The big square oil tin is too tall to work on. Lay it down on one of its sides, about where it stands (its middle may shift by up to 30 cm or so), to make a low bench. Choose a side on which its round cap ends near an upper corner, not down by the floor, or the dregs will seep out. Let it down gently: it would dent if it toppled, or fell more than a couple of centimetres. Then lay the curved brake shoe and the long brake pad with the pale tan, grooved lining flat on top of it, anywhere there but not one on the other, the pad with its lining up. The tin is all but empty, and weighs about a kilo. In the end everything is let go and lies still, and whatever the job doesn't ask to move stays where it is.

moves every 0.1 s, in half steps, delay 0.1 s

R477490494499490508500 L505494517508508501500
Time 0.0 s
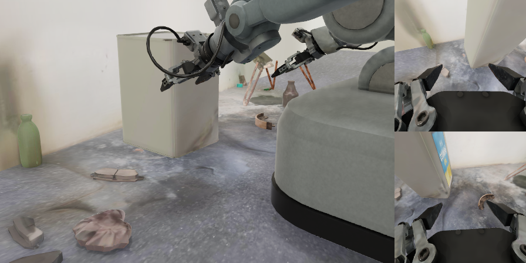C518 R562555562436562545556499583102e682475484 L486550488449556565578497563102e573477370

R455480489498482516500 L507486534515516501500
R444474491499476521500 L505486540516520502500
R438474491498474523500 L506484544518522502500e445510487
R464486500502484513500 L502494524510512501500e461506491
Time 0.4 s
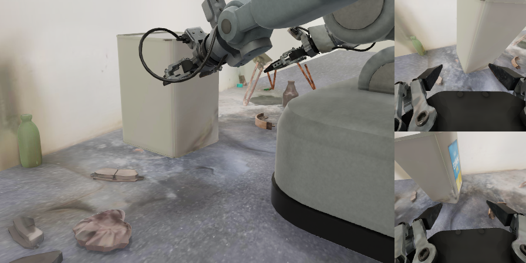C518 R552551559423554533543507590102e682476490 L488547495458548577585491552102e568478369

R463486498502484513500 L504494525510514501500
R443478486498476518500 L511486540518520502500
R461484495500484513500 L501492526512512502500
R461484495501484515500 L504496525510512501500
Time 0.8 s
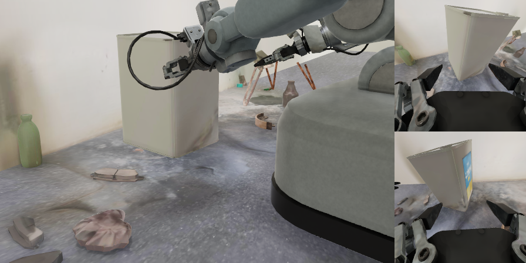C518 R543548557414545522531512594102e681480498 L489544502466540585590488542102e561480368

R446480485497476520500 L510486537516518502500
R461486497500484513500 L503492527510514501500
R466488499500488511500 L503496522508512501500
R463486489500484513500 L506492525511512500500
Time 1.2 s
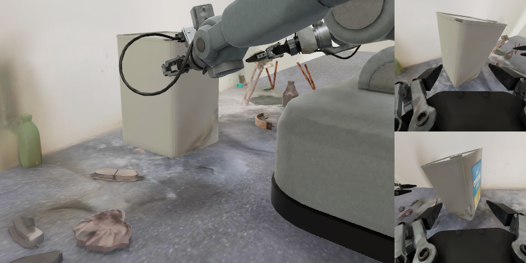C518 R534544556407535510516515598102e678485506 L491542508475531592594486531102e555483369

R465486496500486513500 L502494524510510501500
R472490496499488510500 L502496520508510501500
R485496499501494504500 L500500511504506499500
R487496500501496503500 L499498508504504501500
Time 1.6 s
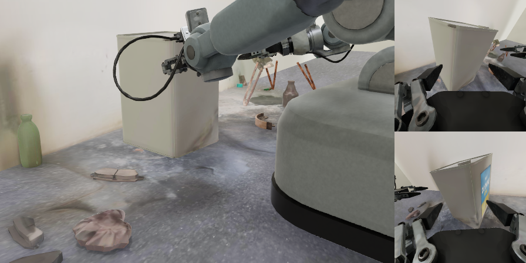C518 R528541554404527502506517598102e674489510 L492540512481525595596484523102e551486371

R487494495501494504500 L505496510504504501500
R484492497500494506500 L502496511504506499500
R485494499500494506500 L502498511504506499500
R486494497501494504500 L499498508504504501500
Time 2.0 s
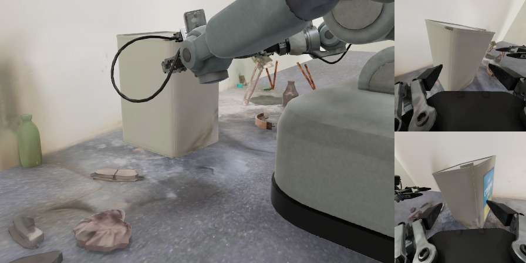C518 R525540554403524498502517599102e672491513 L492539514485522596597484519102e549488372

R486496497499494504500 L503498510504504501500
R488496498499496504500 L502498507504504501500
R495498502 L501500504
hold
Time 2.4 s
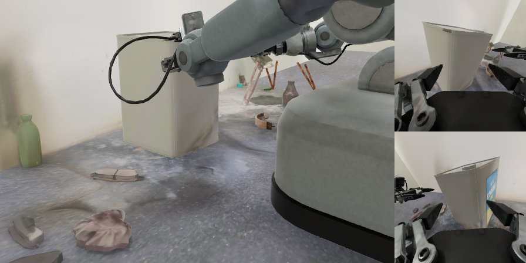C518 R522539553402521495498517599102e670492515 L492539516487519597597484516102e547489373

hold
hold
R481500506 L490500516
R462500512 L480500533
R450498516 L471498545
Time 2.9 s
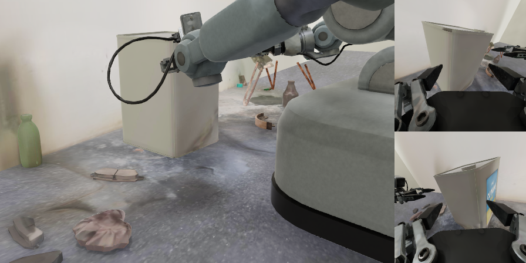C518 R520539554402521494498517599102e669493515 L491539518488520597597484515102e546490375

R452498515 L474500544
R468498512 L481500529
R473500505 L491502526501502498500
R473502499 L495502526
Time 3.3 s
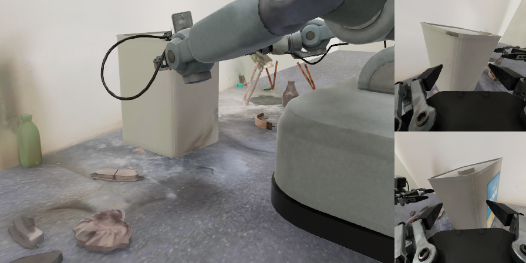C518 R512539557402521494498517599102e662498518 L487539525488519597598484515102e542495380

R480500497 L497500520
R487500495 L503500516
R488502492 L508502513
R488500487 L512500515
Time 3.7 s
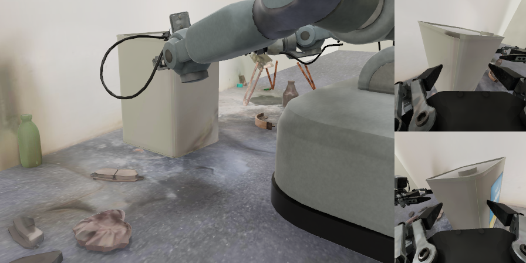C518 R509539556402521495498517599102e660499518 L486539529489519597598483515102e541497383

R487500483 L516500516
R487500476 L521500518
R487500470 L528500518
R488498468 L530500517
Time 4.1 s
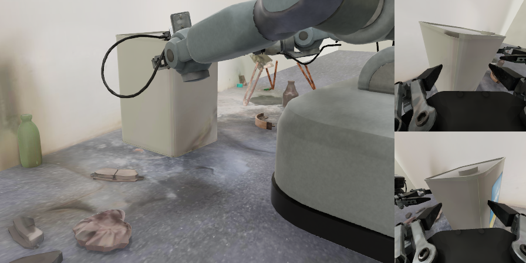C518 R507539557402522497501516599104e659500518 L485539530486520597597484517102e541498384

R490498469497494501500 L531498515
R492498468497492501500 L531498513501506498500
R492498468497492501506 L532498511501506498500
R493498466497494501500 L534498512501506496500
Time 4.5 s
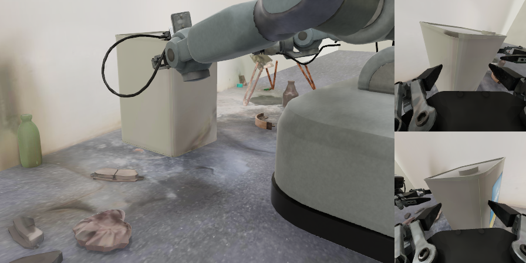C518 R507539557402522498501515599105e658500518 L485539531485520597597485518102e541498385

R493498466497494501500 L534498512501506496500
R495498466497494501500 L534498512501506496500
R495498466497492501500 L534498512501506496500
R495498466497492501500 L534498512501506496500
R495498466497494501500 L534498512501506496500
R493498466497494501500 L534498512501506496500
R493498466497494501500 L534498512501506496500
R493498466497492501500 L534498512501506496500
R495498466496492501500 L534498512501506496500
R497488465496494501500 L536490506501508496500
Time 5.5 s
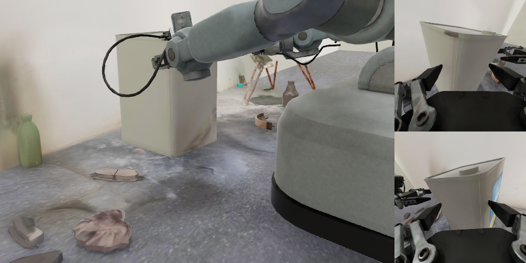C518 R507539557402522498501515599105e658500517 L484539531485520597597485518102e542498384

R502480463496494501500 L537480502501508496500
R508472458497494501500 L542472500501508496500
R508466460499494502500 L542466500503506497500
R506468460499494504500 L540466499504506499500
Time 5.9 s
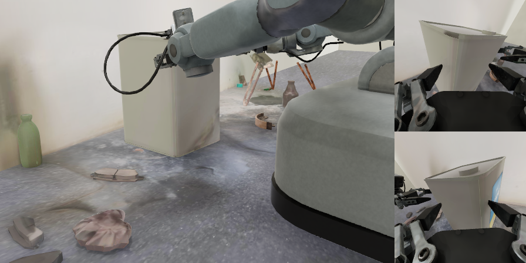C518 R508538556403524498502517599105e660499517 L486539529486522597597484518102e542497383

R503472461499494504500 L540472501504508499500
R502476463497494503500 L537476504503508497500
R502476465497494503500 L537476504505506498500
R502476465498494506500 L539476503504506499500
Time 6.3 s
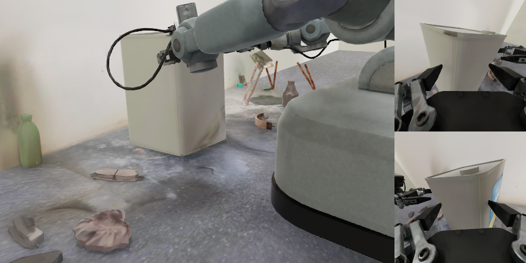C518 R511536553403524498502517599105e664497515 L489536527486522596597483518102e544494380

R502478465498494506500 L539478503504506499500
R501480466499494504500 L536478506505508498500
R496480469499494504500 L530480511505508498500
R493482472499494504500 L528480512504506499500
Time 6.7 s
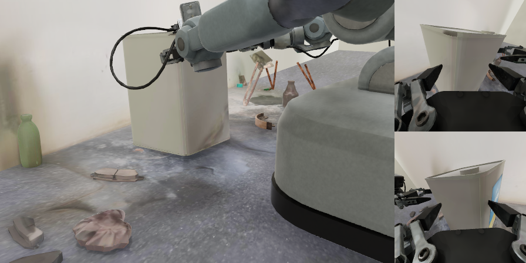C518 R513535552403524498502517599105e665496514 L491536525486522596597483518102e545493378

R492482474499494504500 L530482512504506499500
R492482474499494504500 L530482512504506499500
R492484474499494504500 L527482514505506498500
R492484474499494504500 L527482514505506498500
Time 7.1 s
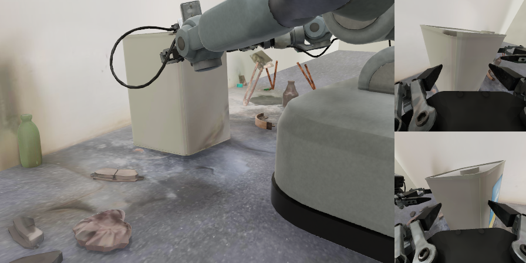C518 R513535551403524498502517599105e666496514 L491535525486523596597484518102e545493378

R492484474499494504500 L527482514505506498500
R492484474499494504500 L527482514505506498500
R492484474499494504500 L527482514505506498500
R492484474499494504500 L527482514504506499500
R492484474499494504500 L527482514504506499500
R492484474499494504500 L527482514505506498500
R492484474499494504500 L527482514505506498500
R500480468499496504500 L535480508505508498500
R508478460499496504500 L542478500503508497500
R511476457497494503500 L546476497503508497500
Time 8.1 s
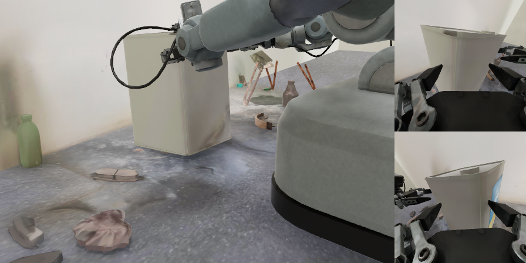C518 R514535551403525498503517599105e667495513 L492535524487523596597483517102e545492377

R511476457497494503500 L546474497505506498500
R511476457499494504500 L546474497504506499500
R511476457498494506500 L544474496504508499500
R511474457496496505500 L544474496505508498500
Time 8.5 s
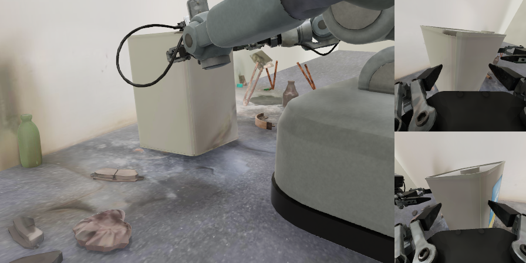C518 R517534548403525498503517598105e670492511 L495534522487523596597483517102e547490374

R511476457497496503500 L544474496505508498500
R510476459499494504500 L546474497503508497500
R510476459499494504500 L546474497503506497500
R512476460499496504500 L546472497505506498500
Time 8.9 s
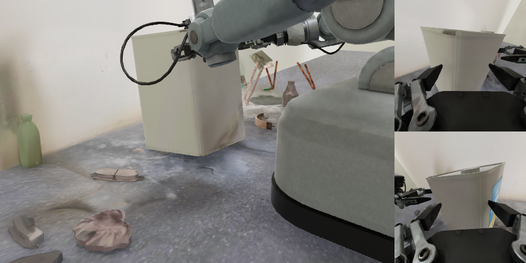C518 R521533544403525499503518598105e674489508 L498533518488524596597482516102e549486371

R513474458497496503500 L546474497504508499500
R510474459497494503500 L544474496504508499500
R510474459497494503500 L543472498503506497500
R510474459497494503500 L543472498503506497500
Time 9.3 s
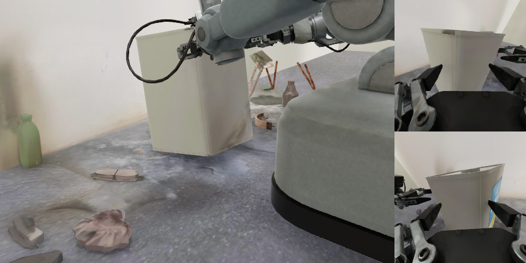C518 R525531541404526499504519598105e678485505 L503531515489525596597482516102e551482368

R510474459497496503500 L543472498503508497500
R510474459495496502500 L543472498503508497500
R509474461495494502500 L543472498504508495500
R509474461496494501500 L543472498502506494500
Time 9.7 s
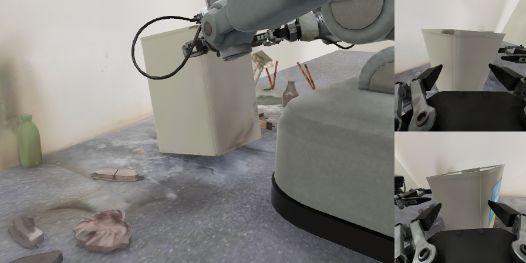C518 R529530538404527500505520598105e681482503 L506530512489526596597481516102e553479365

R509474461496494501500 L543470498502508494500
R509472463496496501500 L540470499502508494500
R506470464494496500500 L540468501502508494500
R502468469492496499500 L536466506501506492500
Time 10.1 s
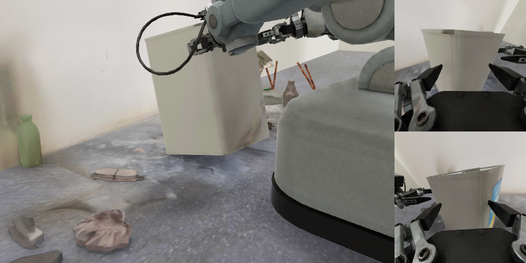C518 R532528535405530500506521597105e684478502 L509529510491528595596479516102e554475362

R496464475492494499500 L530462511499506491500
R484466484492494499500 L519464519499506491500
R478470490494494500500 L510466525502506494500
R476472490495494502500 L510470527504506495500
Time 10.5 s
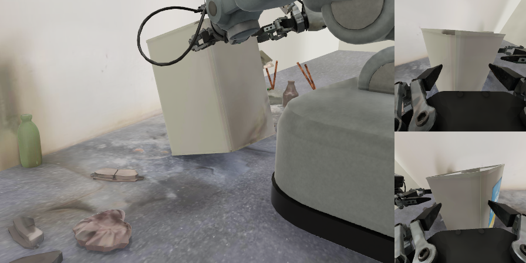C518 R533526535406534498508526596105e685476502 L510526510493534594595474517102e553474361

R482474485497496503500 L515472522504506495500
R483476483497496503500 L516474520503506497500
R480476485495494502500 L514474522503506497500
R479476486495494502500 L511474523504506495500
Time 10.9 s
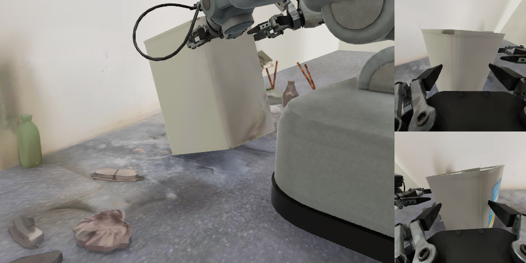C518 R531525537407536499509527596105e683478504 L508525512493535593595473517102e551476363

R479478486495494502500 L514476522504506495500
R483478483494494504500 L517478519506506496500
R488480479496494505500 L522478516506506496500
R492482476498494506500 L525480513505506498500
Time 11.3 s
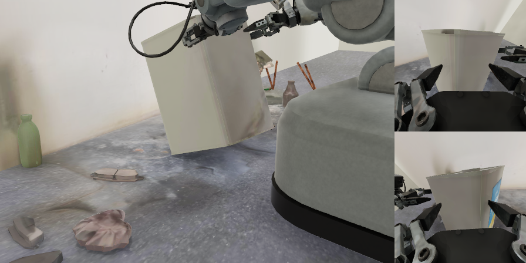C518 R529524539407537498509528596105e682481505 L506524513494536593595473517102e549478364

R492482476498494506500 L526480511505506498500
R492482476496494505500 L526480511505506498500
R492482476496494505500 L526480511505506498500
R492482476496494505500 L526480511505506498500
R492482476497494503500 L526480511505506498500
R492482476497494503500 L526480511505506498500
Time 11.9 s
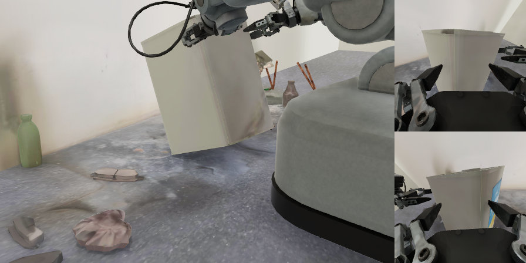C518 R529524539407537498509528596105e682481505 L506524513494536593595473517102e549479364

R492482476496494505500 L526480511505506498500
R492482476496494505500 L526480511506506496500
R492482476498494506500 L526480511506506496500
R492482476498494506500 L526480511505506498500
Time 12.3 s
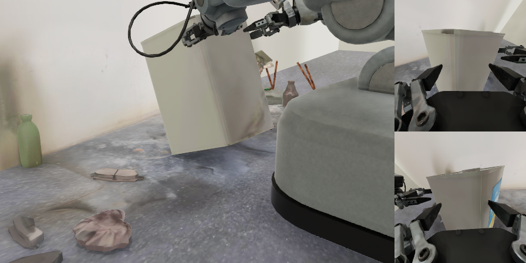C518 R529524539407537498509528596105e682481506 L506524513494536593595472517102e549479364

R492482476496494505500 L526482511505506498500
R492482474496494505500 L526482511505506498500
R483478483495496502500 L516478520502506494500
R473474493492496499500 L506474530501506492500
R463474502490494499500 L498472537499506491500
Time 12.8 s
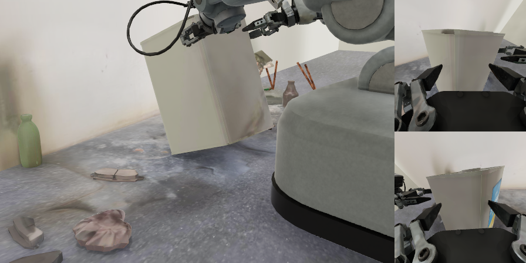C518 R528524540408538498510529595105e680482507 L504524515494537593594471517102e548480366

R458474506490494499500 L492472542500506489500
R454476509491494497500 L490474545500506489500
R454478509489494496500e461534558 L489478545498506489500
R454480511488496498500e462528567 L488480547498504489500e432528536
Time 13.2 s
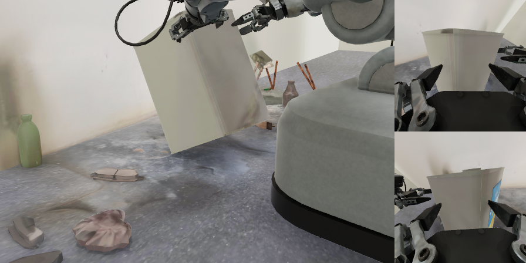C518 R521521546410543496511533594105e673490513 L498522521497542591593467518102e540487372

R454484509491494497500 L485482548498504489500e423520532
R454486511489494494500 L486486546495506490500
R454488511489494496500e453520568 L486488546496506488500
R451488513489494496500e465494604 L485488548498506489500e430516543
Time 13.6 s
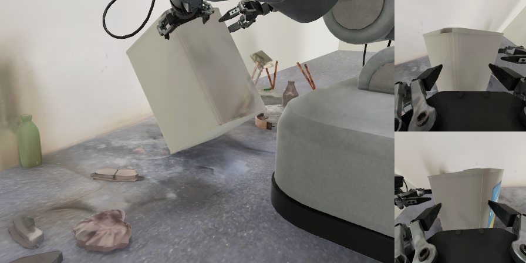C518 R513520554412547493513538592105e664495526 L490520528499547589591463521102e527492380

R454490511489494494500 L485488548498506489500e404492532
R454492511489494494500 L486492546496506488500
R454492511489494494500e461470605 L485492548496506488500
R454494511489494494500e459468600 L485494548496506488500e401470535
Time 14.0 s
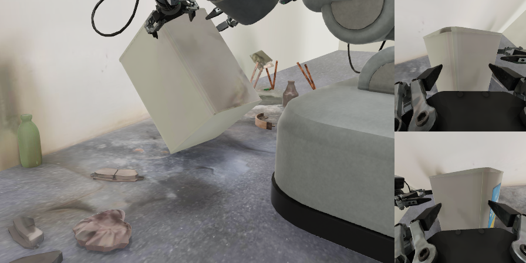C518 R506520561414551491516542589105e658493543 L483520535501550587588459523102e513493386

R452494511491494495500 L486496546495506490500e405466536
R452496511489494494500 L486498546495506490500
R452496511489494494500e450468571 L486498546496506488500
R454500511489494494500e451466568 L485500548496504488500e431470546
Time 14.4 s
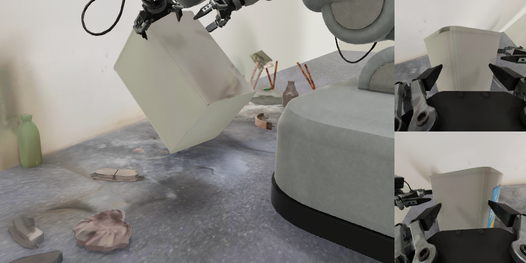C518 R498521568418556488518546587105e649488560 L475521542505555583586455525102e495487394

R452500511489494496500 L486502546496504488500e433466546
R452504511489496496500 L488506547496506488500
R452506509487496493500e447468549 L486510546494506487500
R458514504486496493500e448460552 L492516542493504485500e449466550
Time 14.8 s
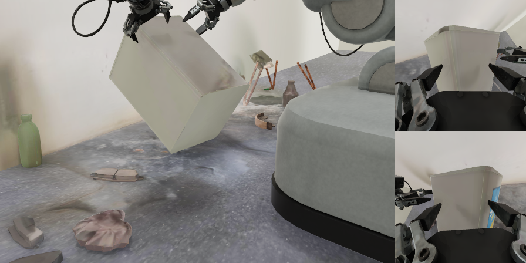C518 R489524576422560484522550584105e638482572 L466523551509559580582450528102e482481403

R465520498486494491500 L500522536493504485500
R477528488486494491500 L511530523492504487500
R484530480486496491500 L519534517493504485500e472474532
R489530477489496496500e476478519 L524532515496506488500e474476525
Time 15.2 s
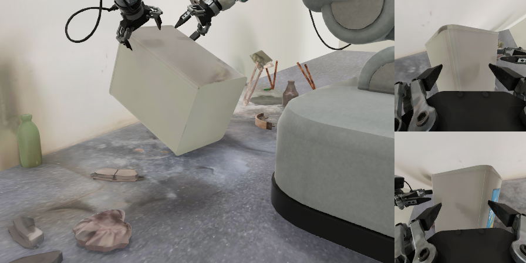C518 R485530580427565479526554580105e630475580 L461530555513564576578446532102e474476411

R488528475494494500500e481482517 L521532512498506493500
R490530473494494500500 L523532512500504494500
R489532477494496500500 L525534513500504494500
R486532478493496502500 L525534513502504494500e487486519
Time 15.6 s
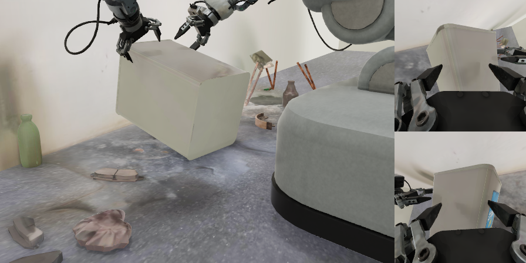C518 R485539580429567477527556578104e627473583 L461538555516567573576445534102e472473414

R489532477493496502500e481486512 L525534513503504492500e483480519
R488516473495498502500e483474519 L526518509500504494500
R492510476 L523510512502504494500
R490508481497496503500 L521508518504504495500
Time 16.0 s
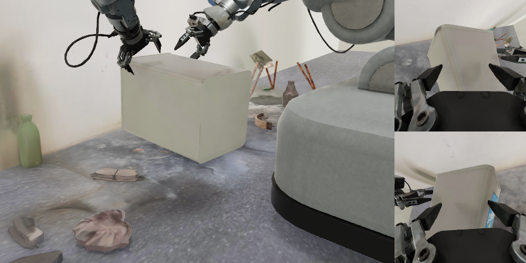C518 R485546580430567476528557577104e624471584 L461546554517567572575444535102e470471416

R490512481495496502500 L520512515504504495500e488484517
R490508480495496502500e483484511 L521508514e482478515
R488502479495496502500e484478516 L518506509
R492500480 L518502510
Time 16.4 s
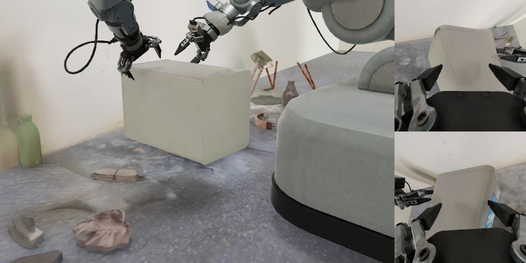C518 R485550581430567476528557577104e623470585 L461550555518567572575443534102e468469418

R491502482 L518504510
R493508483 L518508509e491488514
R496510482e487488508 L521510507e488484515
R497508478e488488509 L522508504
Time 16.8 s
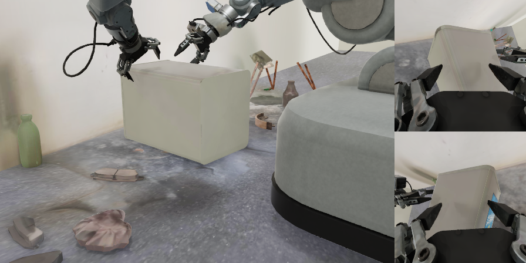C518 R484551581430567475528558577104e621468586 L460551555518566573575442533102e467468419

R498504476 L522504504
R497502478 L522502504
R497502478 L521502505
R497502478 L521502505
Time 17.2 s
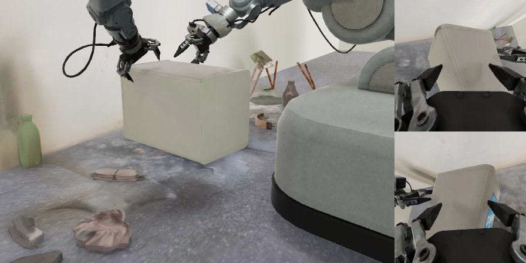C518 R484552581430567475527558577104e621466587 L461551555518566573575443533102e466466420

R497502478 L522502504
R497500478 L521502505
R497500478 L521502505
R497500478 L521502505
R497500478 L521502505
R497500478 L521502505
R497500478 L521502505
R497500478 L521502505
R513494494496498499505 L506496489
R528486512 L492490474
R541482535499504496490 L472484458494496498500
R546482561501514490495 L449482452489488502500
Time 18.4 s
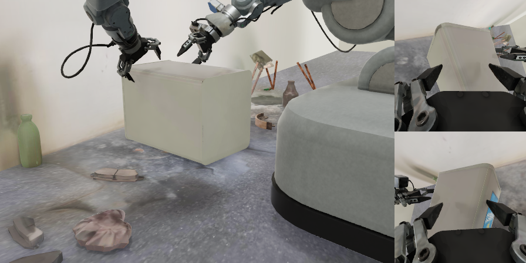C518 R488550582431567473528559576099e623465588 L461551552521566572574441533102e466465418

R533484545501512492500 L460482469493490502500
R532482543503514491500e521464512 L464482468491488501494e488464479
R543484551502520484500e525458513 L456486455485482501494e488458475
R543486553503520484500 L454484456484484503495
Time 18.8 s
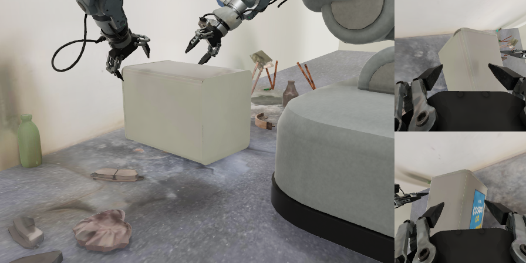C518 R496548591434572480541557572095e629460589 L453548543514572568570444544099e465460412

R547498542503520486494 L466496452484484503500
R556508541502522484494 L465504443482480502500
R546508533503516486495 L471504456487484502500
R543516523503518486495e513482505 L482512460487484502495
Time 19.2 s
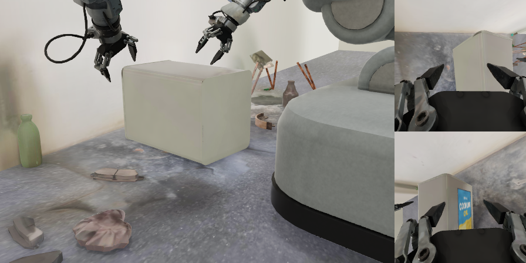C518 R506549599441580490557550565090e634455590 L446548533505580560563451560096e464455407

R553528523500526481500e512484502 L486526450480478502495e497482490
R541522516501518485500 L492520463487484502500e495482496
R537522511502516488495 L497522467487488502500
R551538512502520484500 L495534454483482500500
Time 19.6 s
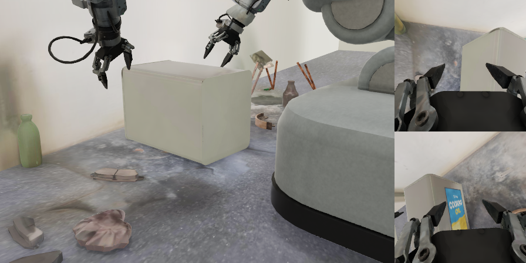C518 R513552601448585497569544557086e636453590 L444552526499585553556457571092e464453406

R552538510501518485500 L497532459485484501500
R550538509501518485500 L503538456485484501495
R556544509500522481500 L502544452483480500495
R551542505500520483500 L507542456485484499500
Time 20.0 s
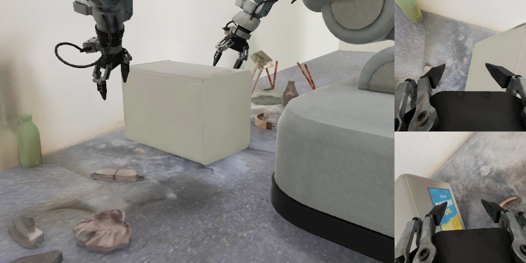C518 R524560603459591505582534545082e637454589 L444560516491591540545467583090e464454406

R549542505501518485493 L506542458485484501500
R556546509502522484493 L502546452482480502500
R553542506500520483495 L508542458485484499500
R550542507500520483495 L505542455484484498495
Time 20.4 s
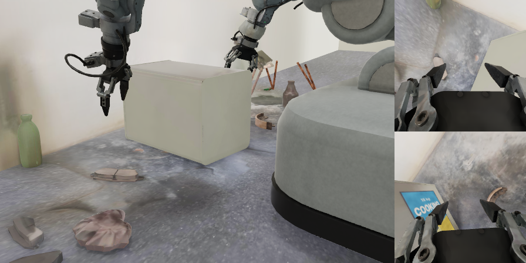C518 R535569604471595510591524532076e636457589 L445568507487595529534477591088e465456407

R555544511502522482500 L499546449481480500495
R552542508502518484500 L503542456485482501500
R549538506501518485495 L502538458487484502500
R545534510500518487500e499522491 L501536460487486502500
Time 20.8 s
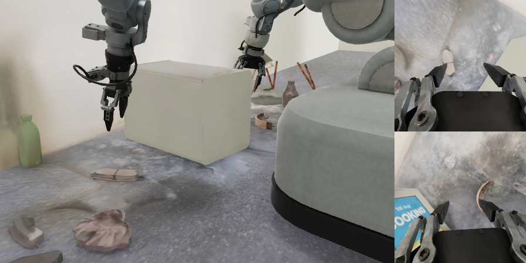C518 R544577604484598514597513519072e635460588 L446577499484597516522488597083e466460409

R540532508500514487500e500522489 L499532466487488500500e509524505
R531524509501512490500 L499524472490490499500e509522503
R521516507502508494500 L496516482494492500500
R520512509501508496500 L495512483495494502500
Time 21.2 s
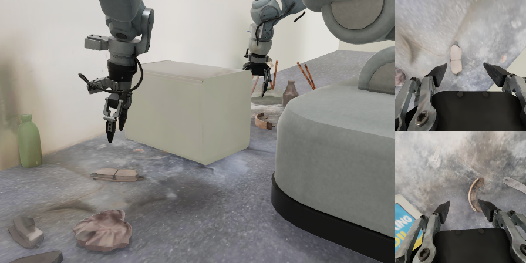C518 R551583605492599515599506511069e633463586 L447582493484598507514495599083e467463410

R518512509500508494500 L496510486496494501500
R517510506500506494500 L496510486496494501500
R514508507501506496500 L496510488496494501500
R516510508501506496500 L498510489496496501500
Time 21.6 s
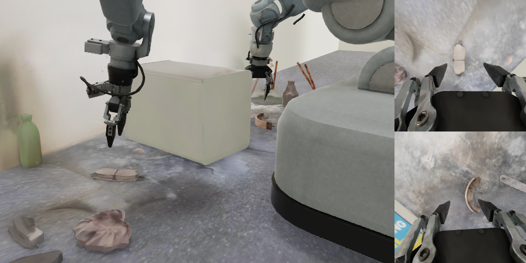C518 R553585605496599515600503507069e633464586 L447584491483599504511498599083e467464410

R517510506501506496500 L498510487496496501500
R515508505501506496500 L498508487
R511504504 L496504492
R505502504 L495502496
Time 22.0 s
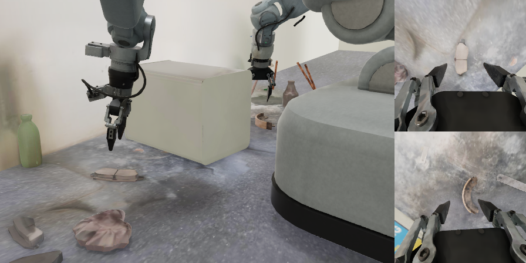C518 R555586605498599515600501503069e632465586 L448586489483599502509500600083e468465411

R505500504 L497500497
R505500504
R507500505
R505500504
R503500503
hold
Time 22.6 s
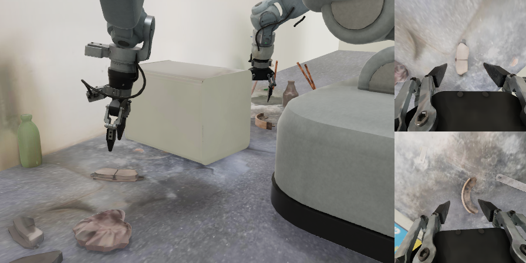C518 R556587605499599516600501503069e632466586 L448586488483599501509500600083e468466411

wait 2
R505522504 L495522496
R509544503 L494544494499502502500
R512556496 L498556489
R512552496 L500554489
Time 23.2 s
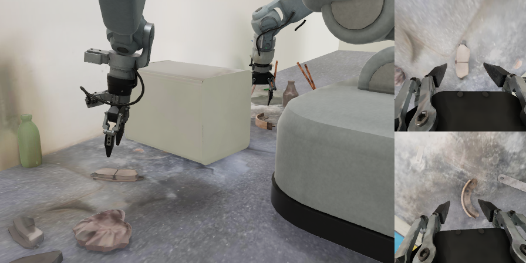C518 R557592606499599516600501502069e631467585 L446591488482598502509500600083e469467412

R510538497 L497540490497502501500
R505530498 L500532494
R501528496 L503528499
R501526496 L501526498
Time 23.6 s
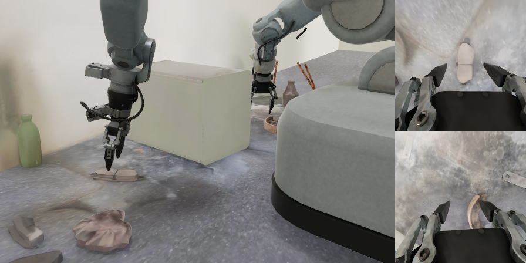C518 R558599606499599516600501502069e629470583 L446599487482598501510501599083e470471415

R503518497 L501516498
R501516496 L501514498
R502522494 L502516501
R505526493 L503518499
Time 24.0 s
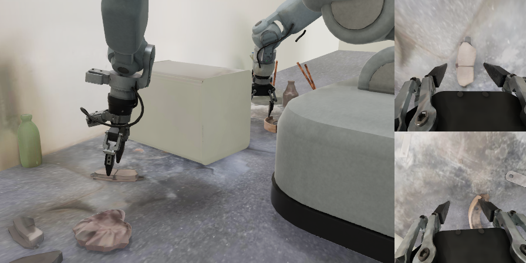C518 R558601607499599516600501502070e628472583 L446602487482598501510501600083e470472416

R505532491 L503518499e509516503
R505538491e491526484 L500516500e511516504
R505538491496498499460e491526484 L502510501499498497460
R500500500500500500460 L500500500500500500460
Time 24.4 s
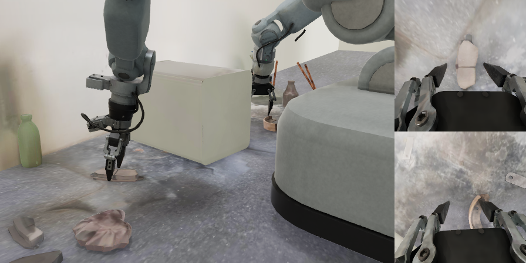C518 R557601608498598517600502503065e628472583 L446605486482598501510501599078e472475417

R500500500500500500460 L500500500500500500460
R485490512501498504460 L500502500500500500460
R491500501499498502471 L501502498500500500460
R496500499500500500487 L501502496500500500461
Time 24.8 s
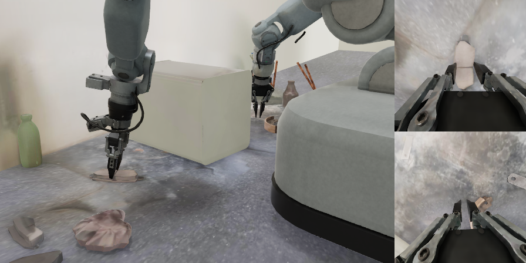C518 R557602608498599517600502503014e628473582 L446605487482598501510501599040e472475417

R494500498 L503504499498500499461
R494498498 L503504499498500499461
R496498501 L501502498
L503502497
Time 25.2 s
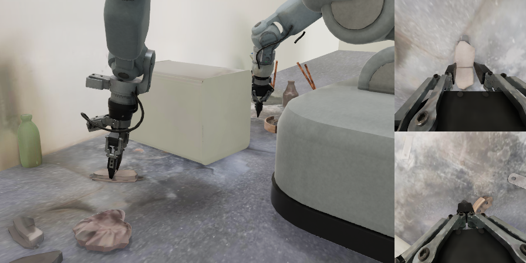C518 R557602608498599517600501503000e628473582 L446605487482598500510502600040e472475417

L503504497
L503504497
L503502497
R503478491500500500524 L503502497
R508454484500500500524 L503502497
R512460470500504500540 L503502497
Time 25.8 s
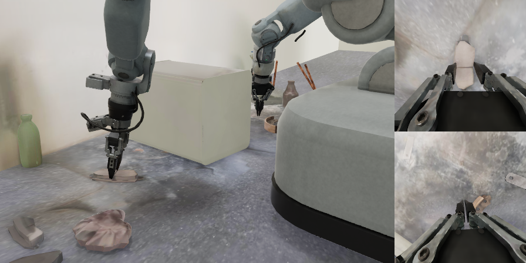C518 R557599607499599517600501503011e630472582 L446605487482598500510502600040e472475417

R514478460497506501532 L501502496
R518492455497504501521 L501502496
R520496467498502499508 L503502499
R512498479 L503502499
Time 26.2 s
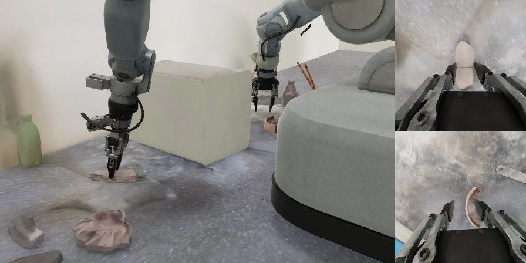C518 R560594601499599516600501499048e635469583 L446605487482598500510502600040e472475417

R510498484501502498517 L501502496
R512500485501504498517 L501502496
R511500481498502499512e513508492 L503502499
R514500484e516506491 L503502499
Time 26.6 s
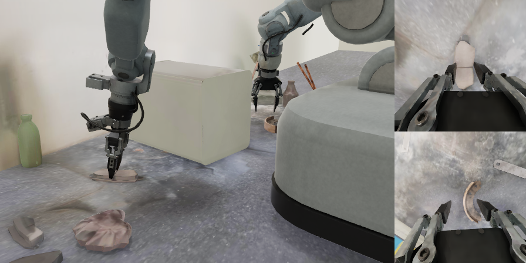C518 R562594597499599516600501498064e636469582 L446605487482598500510502600040e472475417

R511500487 L501502496
R509500486 L501502496
R508500488500502500500 L503502497
R507500492 L503502497
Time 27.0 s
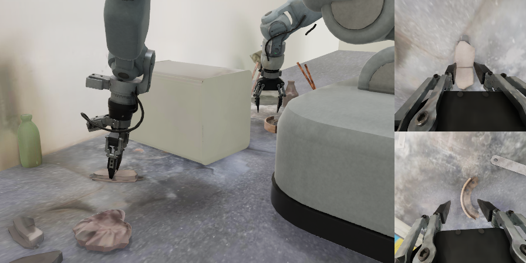C518 R563594594499599515600501498066e638470581 L446605487482598500510502600040e472475417

R505500498 L501502496
L501502498
L503502497
L503502497
L501502498
L501502498
L503502497
L503502497
L501502496
L501502496
L503502499
L503502499
R502518501 L501502496
R504534501 L501502496
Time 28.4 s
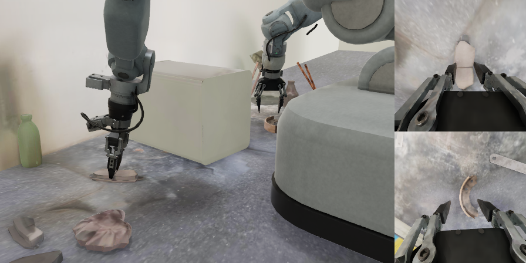C518 R564594594500599515600501497066e638470581 L446605487482598500510502600040e472475417

R505530498 L503502499
R505526498 L503502499
R501526498 L501502496
R503526499 L501502496
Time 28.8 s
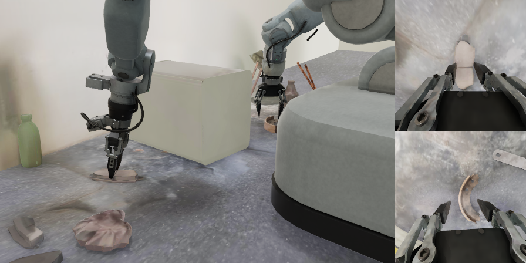C518 R564599594499599515600501497066e637473580 L446605487482598500510502600040e472475417

R503518499 L503502499
R501514498 L503502499
R499514497 L501502496
R501518496 L501502496
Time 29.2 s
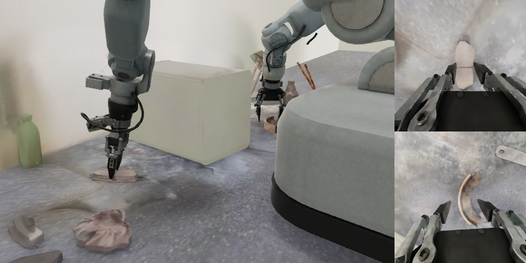C518 R564603594500599515600501497066e636474579 L446605487482598500510502600040e472475417

R503518499 L503502499
R501516498 L503502499
R501510498501498498460 L501502496
R501504498501498498460 L501502496
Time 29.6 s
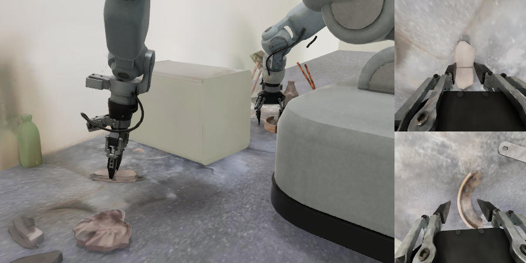C518 R564605594500599516600501497061e635475579 L446605487482598500510502600040e472475417

R501502498499498497460 L503502499
R498502499500500500463 L503502499
R498502499500500500470 L501502496
R499502497500500500470 L501502496
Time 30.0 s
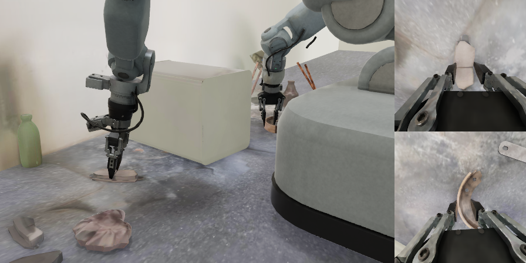C518 R565606594501599516600500497031e634476579 L446605487482598500510502600040e472475417

R499500497500498500470 L503502499
L503502499
L501502496
L501502496
L503502497
L503502499
L501502498
L501502496
L503502497
L503502497
L501502496
L501502498
L503502499
L503502497
R500478500 L501480498
R500454500 L503458499
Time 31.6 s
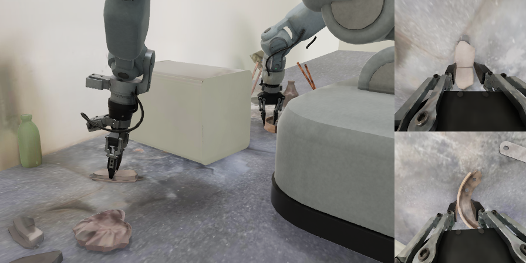C518 R564606594500599516600500498031e634476579 L446605487482598500510502600040e472475417

R490418505 L496420511502504501490
R482396504 L493396525504508501490
R474384501 L495384532506512502490
R475384498e532468507 L499384534506516500490e492464463
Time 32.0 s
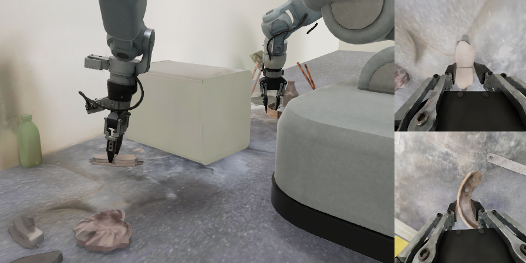C518 R565590592502599515600498498031e640469582 L447590485483598499513504599040e469468411

R473382497501498504490e528472505 L500384532504516499490e495468466
R474384495 L498382531506514502490
R476384496 L499382534506516502490
R472382496503498503490 L497382533504516501490
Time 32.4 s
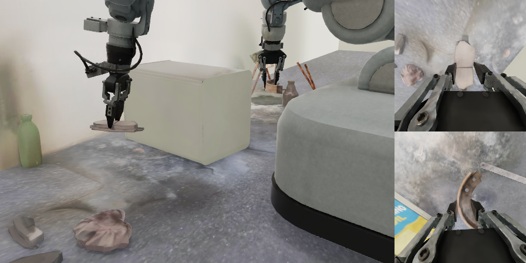C518 R563568590502599514600498499031e644462584 L448569488484599501524503597040e467461405

R463386489 L500384542504516501490
R455390484 L502386549505518504490
R440402471502498505490 L507394564505520504490
R429412460502496505490 L510402574504520501490
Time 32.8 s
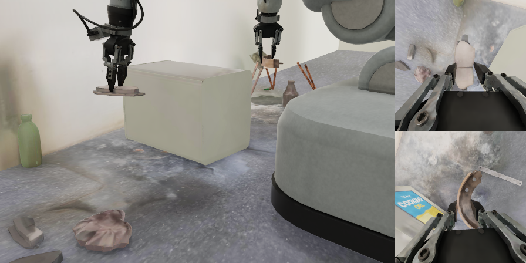C518 R558549587502599514600498500031e643458586 L449551493485599503534502594040e465455404

R430438457e423456539 L514428581506518502490
R438458466e422450536 L511448578505514504490
R443470469 L514460569502512501490
R442478467504498501490 L511468572504512501490e479476559
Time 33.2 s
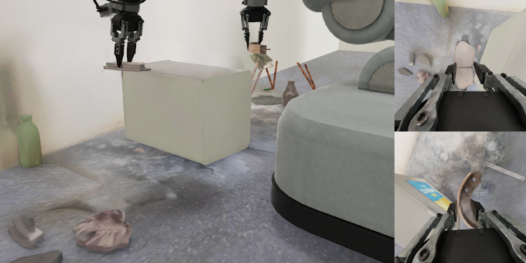C518 R544536576500599514600500502031e627452592 L453537508485599506546502589040e462454414

R441488462e419476514 L510478574503512503490e480470563
R441492462 L511482572501512503490
R461492484 L505486546501506503490
R462498480500500500490 L504490544501506503490
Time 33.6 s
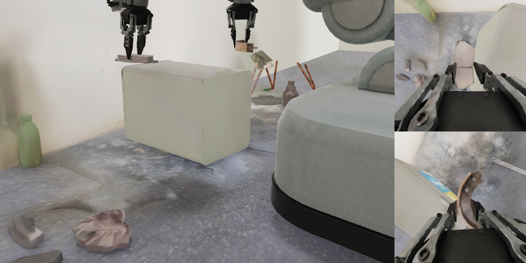C518 R533534567500599515600500503031e612449594 L457535520486599508554501584040e459451427

R452504468e435490498 L509496558501508503490e491476556
R440502460e422494492 L516496576504510501490e491470569
R464498483 L499492544501506503490
R462500480502500501490 L502494543501504503490
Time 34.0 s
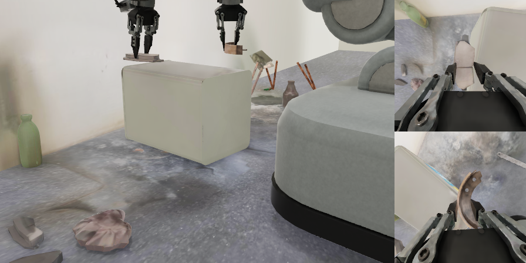C518 R525535560500599514600499504031e600448593 L460535531487599509558501581040e458449437

R451504470 L510498561502508501490
R438504459 L518498576502510501490e503482571
R462500480 L503494546e499472544
R467500484 L497492539501504503490
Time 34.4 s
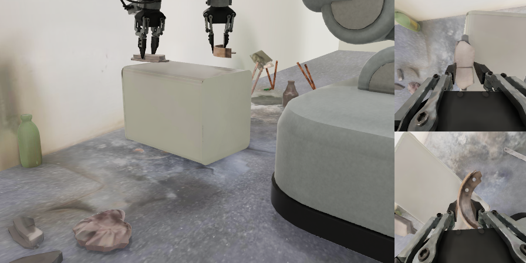C518 R517536554500599515600499505031e590449591 L464537540488599509562500578040e459448446

R463502479501500503490 L503494546501506503490
R461500473 L512494551504506501490
R468500482 L505494540504504501490
R475500487 L500494532e503478529
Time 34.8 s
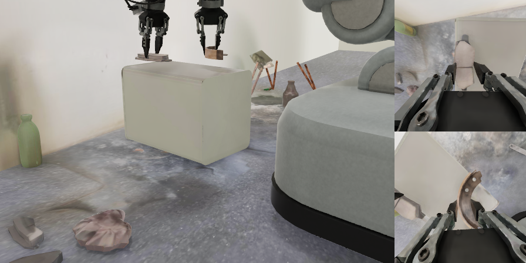C518 R510537548499599515600500506031e582450588 L465538548487599510565501576040e460447454

R485500495e480490495 L499492521502502501490e499472521
R489500496e484490497 L496488518
R484496498 L497490520501502503490
R481496493 L503492522
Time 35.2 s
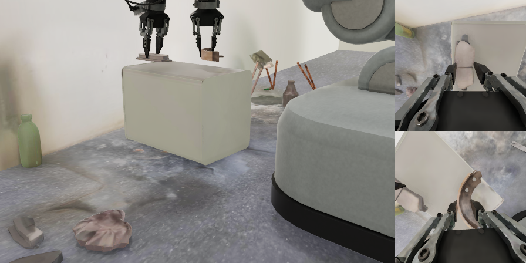C518 R507538546499599515600500506031e578449586 L465538551488599510566501575040e460444458

R482498496 L501492522502504501490
R484498497 L499492521
R485498495 L501490522
R489498496 L500490517e500484513
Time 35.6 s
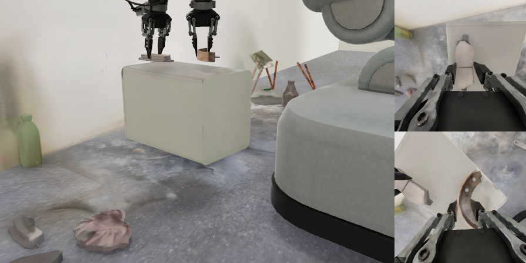C518 R504538544499599515600500506031e575450585 L467539554488599510567501574040e461444461

R494498500 L498490512e499484508
R497496503 L493488508
R497496501 L495488509
R497496501 L497488508
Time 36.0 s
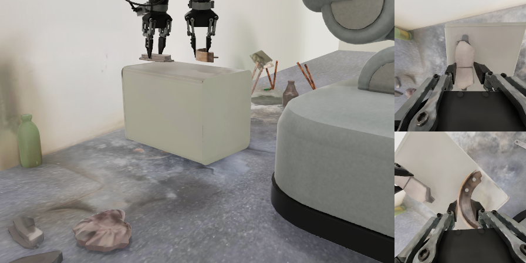C518 R504538544499599515600500506031e574450584 L467539555488599510567501574040e462443462

R497496501 L497492508
R497498501 L499494504
L501496503
hold
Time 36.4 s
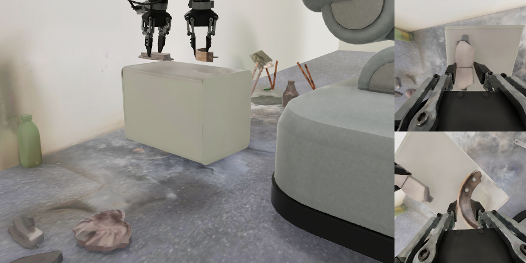C518 R503538544499599515600500505031e574450584 L466538556487599511567501574040e462443462

hold
hold
R499512502 L500512500
R499520502 L502522501
R503526499 L501526498500502500490
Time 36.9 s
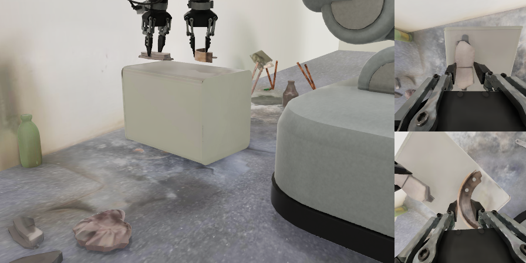C518 R503539544498599515600501505031e574450584 L467538556487599511568500574040e462443462

R503518497 L501520496
R503514497 L499516496
R503516499 L499518497
R504520499 L499520497
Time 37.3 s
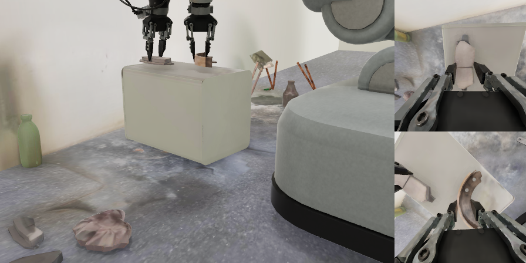C518 R503542544498599515600501505031e575452583 L467541556487599512568500573040e462444462

R504520499 L501520496
R503518499 L499518496
R503512497 L499512497
R503506497 L499506497
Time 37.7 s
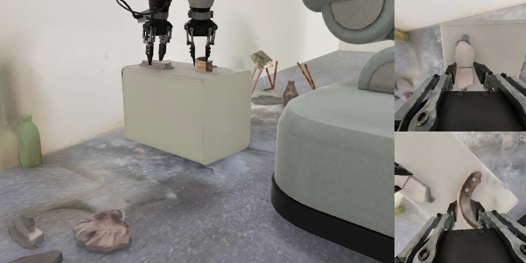C518 R503545544499599515600501505031e575453583 L467544556487599512568500573040e462445463

R503502499 L501504498
L501504498
L501504498
L501504498
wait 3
R501502498500498500525 L501502498500500500532
R501502498500498500525 L501502498500500500532
R500500500500500500522 L501502498500500500528
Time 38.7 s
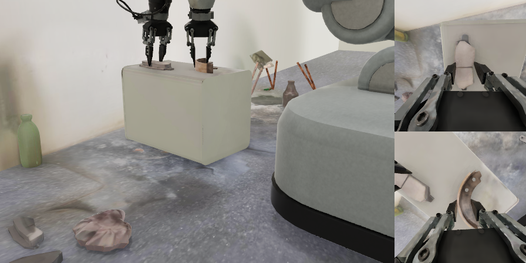C518 R503545544499599515600500506040e575453583 L467544556487599511568500573051e463446463

R500500500500500500508 L500502500500500500511
hold
hold
hold
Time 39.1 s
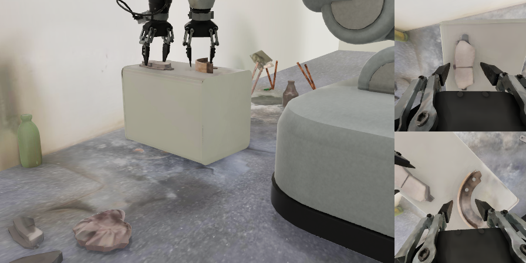C518 R503545544499599515600500506055e575453583 L467545556487599512568500573070e462445463

hold
R500480500 L500480500
R500462500 L500460500
R501434509 L491432495
R509420518 L484418490
R520432533 L469432474
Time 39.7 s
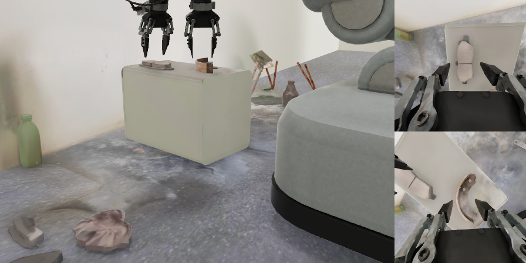C518 R505537545500599515600499506055e576449585 L466536555488599511568501573070e461442460

R533452545 L462452463
R534470542 L463470460
R528478535 L471476469
R525482530 L475480474
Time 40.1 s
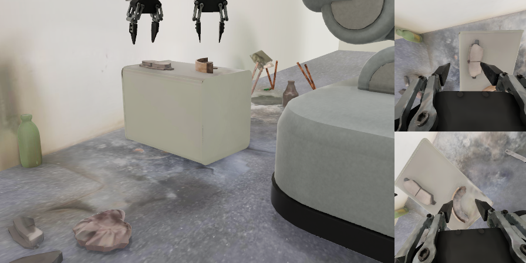C518 R511528552499599515600500506055e583442590 L459528548487599511568501573070e458437452

R522484527 L476484477
R518486521 L483484483e494476481
R513488517 L486488485e495474485
R510490514 L486490486
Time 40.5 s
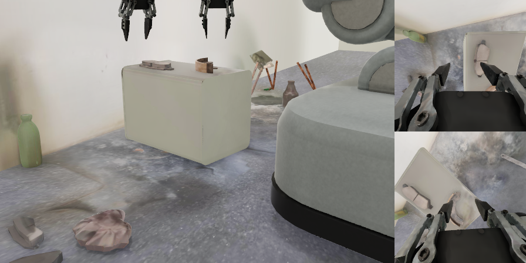C518 R515526557499599515600500506055e590440593 L455525543487599512568500573070e456434447

R509490512 L489492488
R509492512 L491492488
R509492512 L491492488
R509492512 L491494490
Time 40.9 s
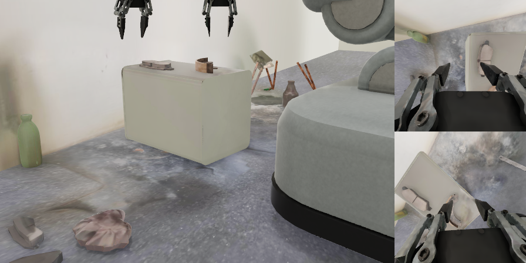C518 R517525560499599515600500506055e593439594 L453524541487599511568501573070e456432445

R504492508 L494494494
R501494504 L497496497e498484499
R499496502 L498496499e499484502
R499496502 L498496499
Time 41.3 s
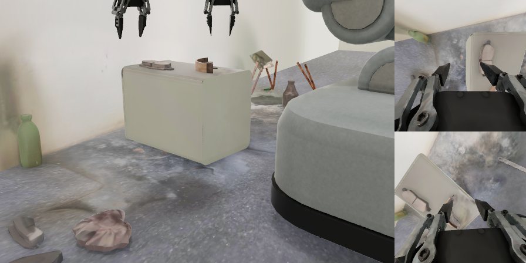C518 R518524561499599515600500506055e594438594 L452523540487599511568500573070e456431444

R499496502
R499496502
hold
hold
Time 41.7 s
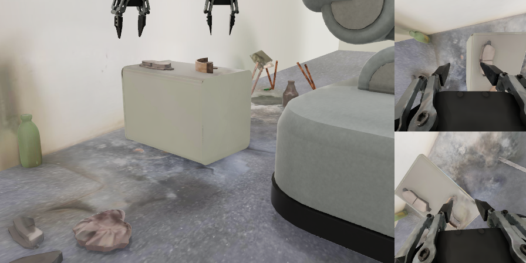C518 R518524561499599515600500506055e594438594 L451523539487599511568500573070e456430444

hold
hold
hold
hold
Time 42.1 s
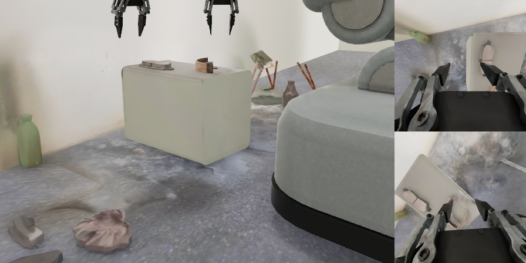C518 R518524561499599515600500506055e594438594 L451523539487599511568500573070e456430444

hold
hold
hold
hold
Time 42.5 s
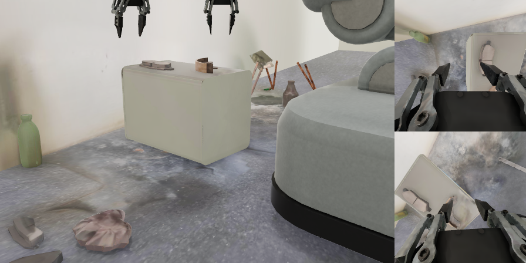C518 R518524561499599515600500506055e594438594 L452523540487599511568500573070e456430444

hold
hold
hold
hold
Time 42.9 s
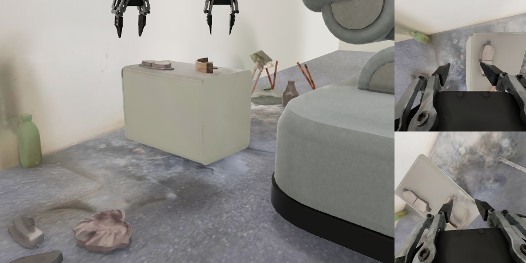C518 R518524561499599515600500506055e594438594 L452523540487599511568500573070e456430444

done
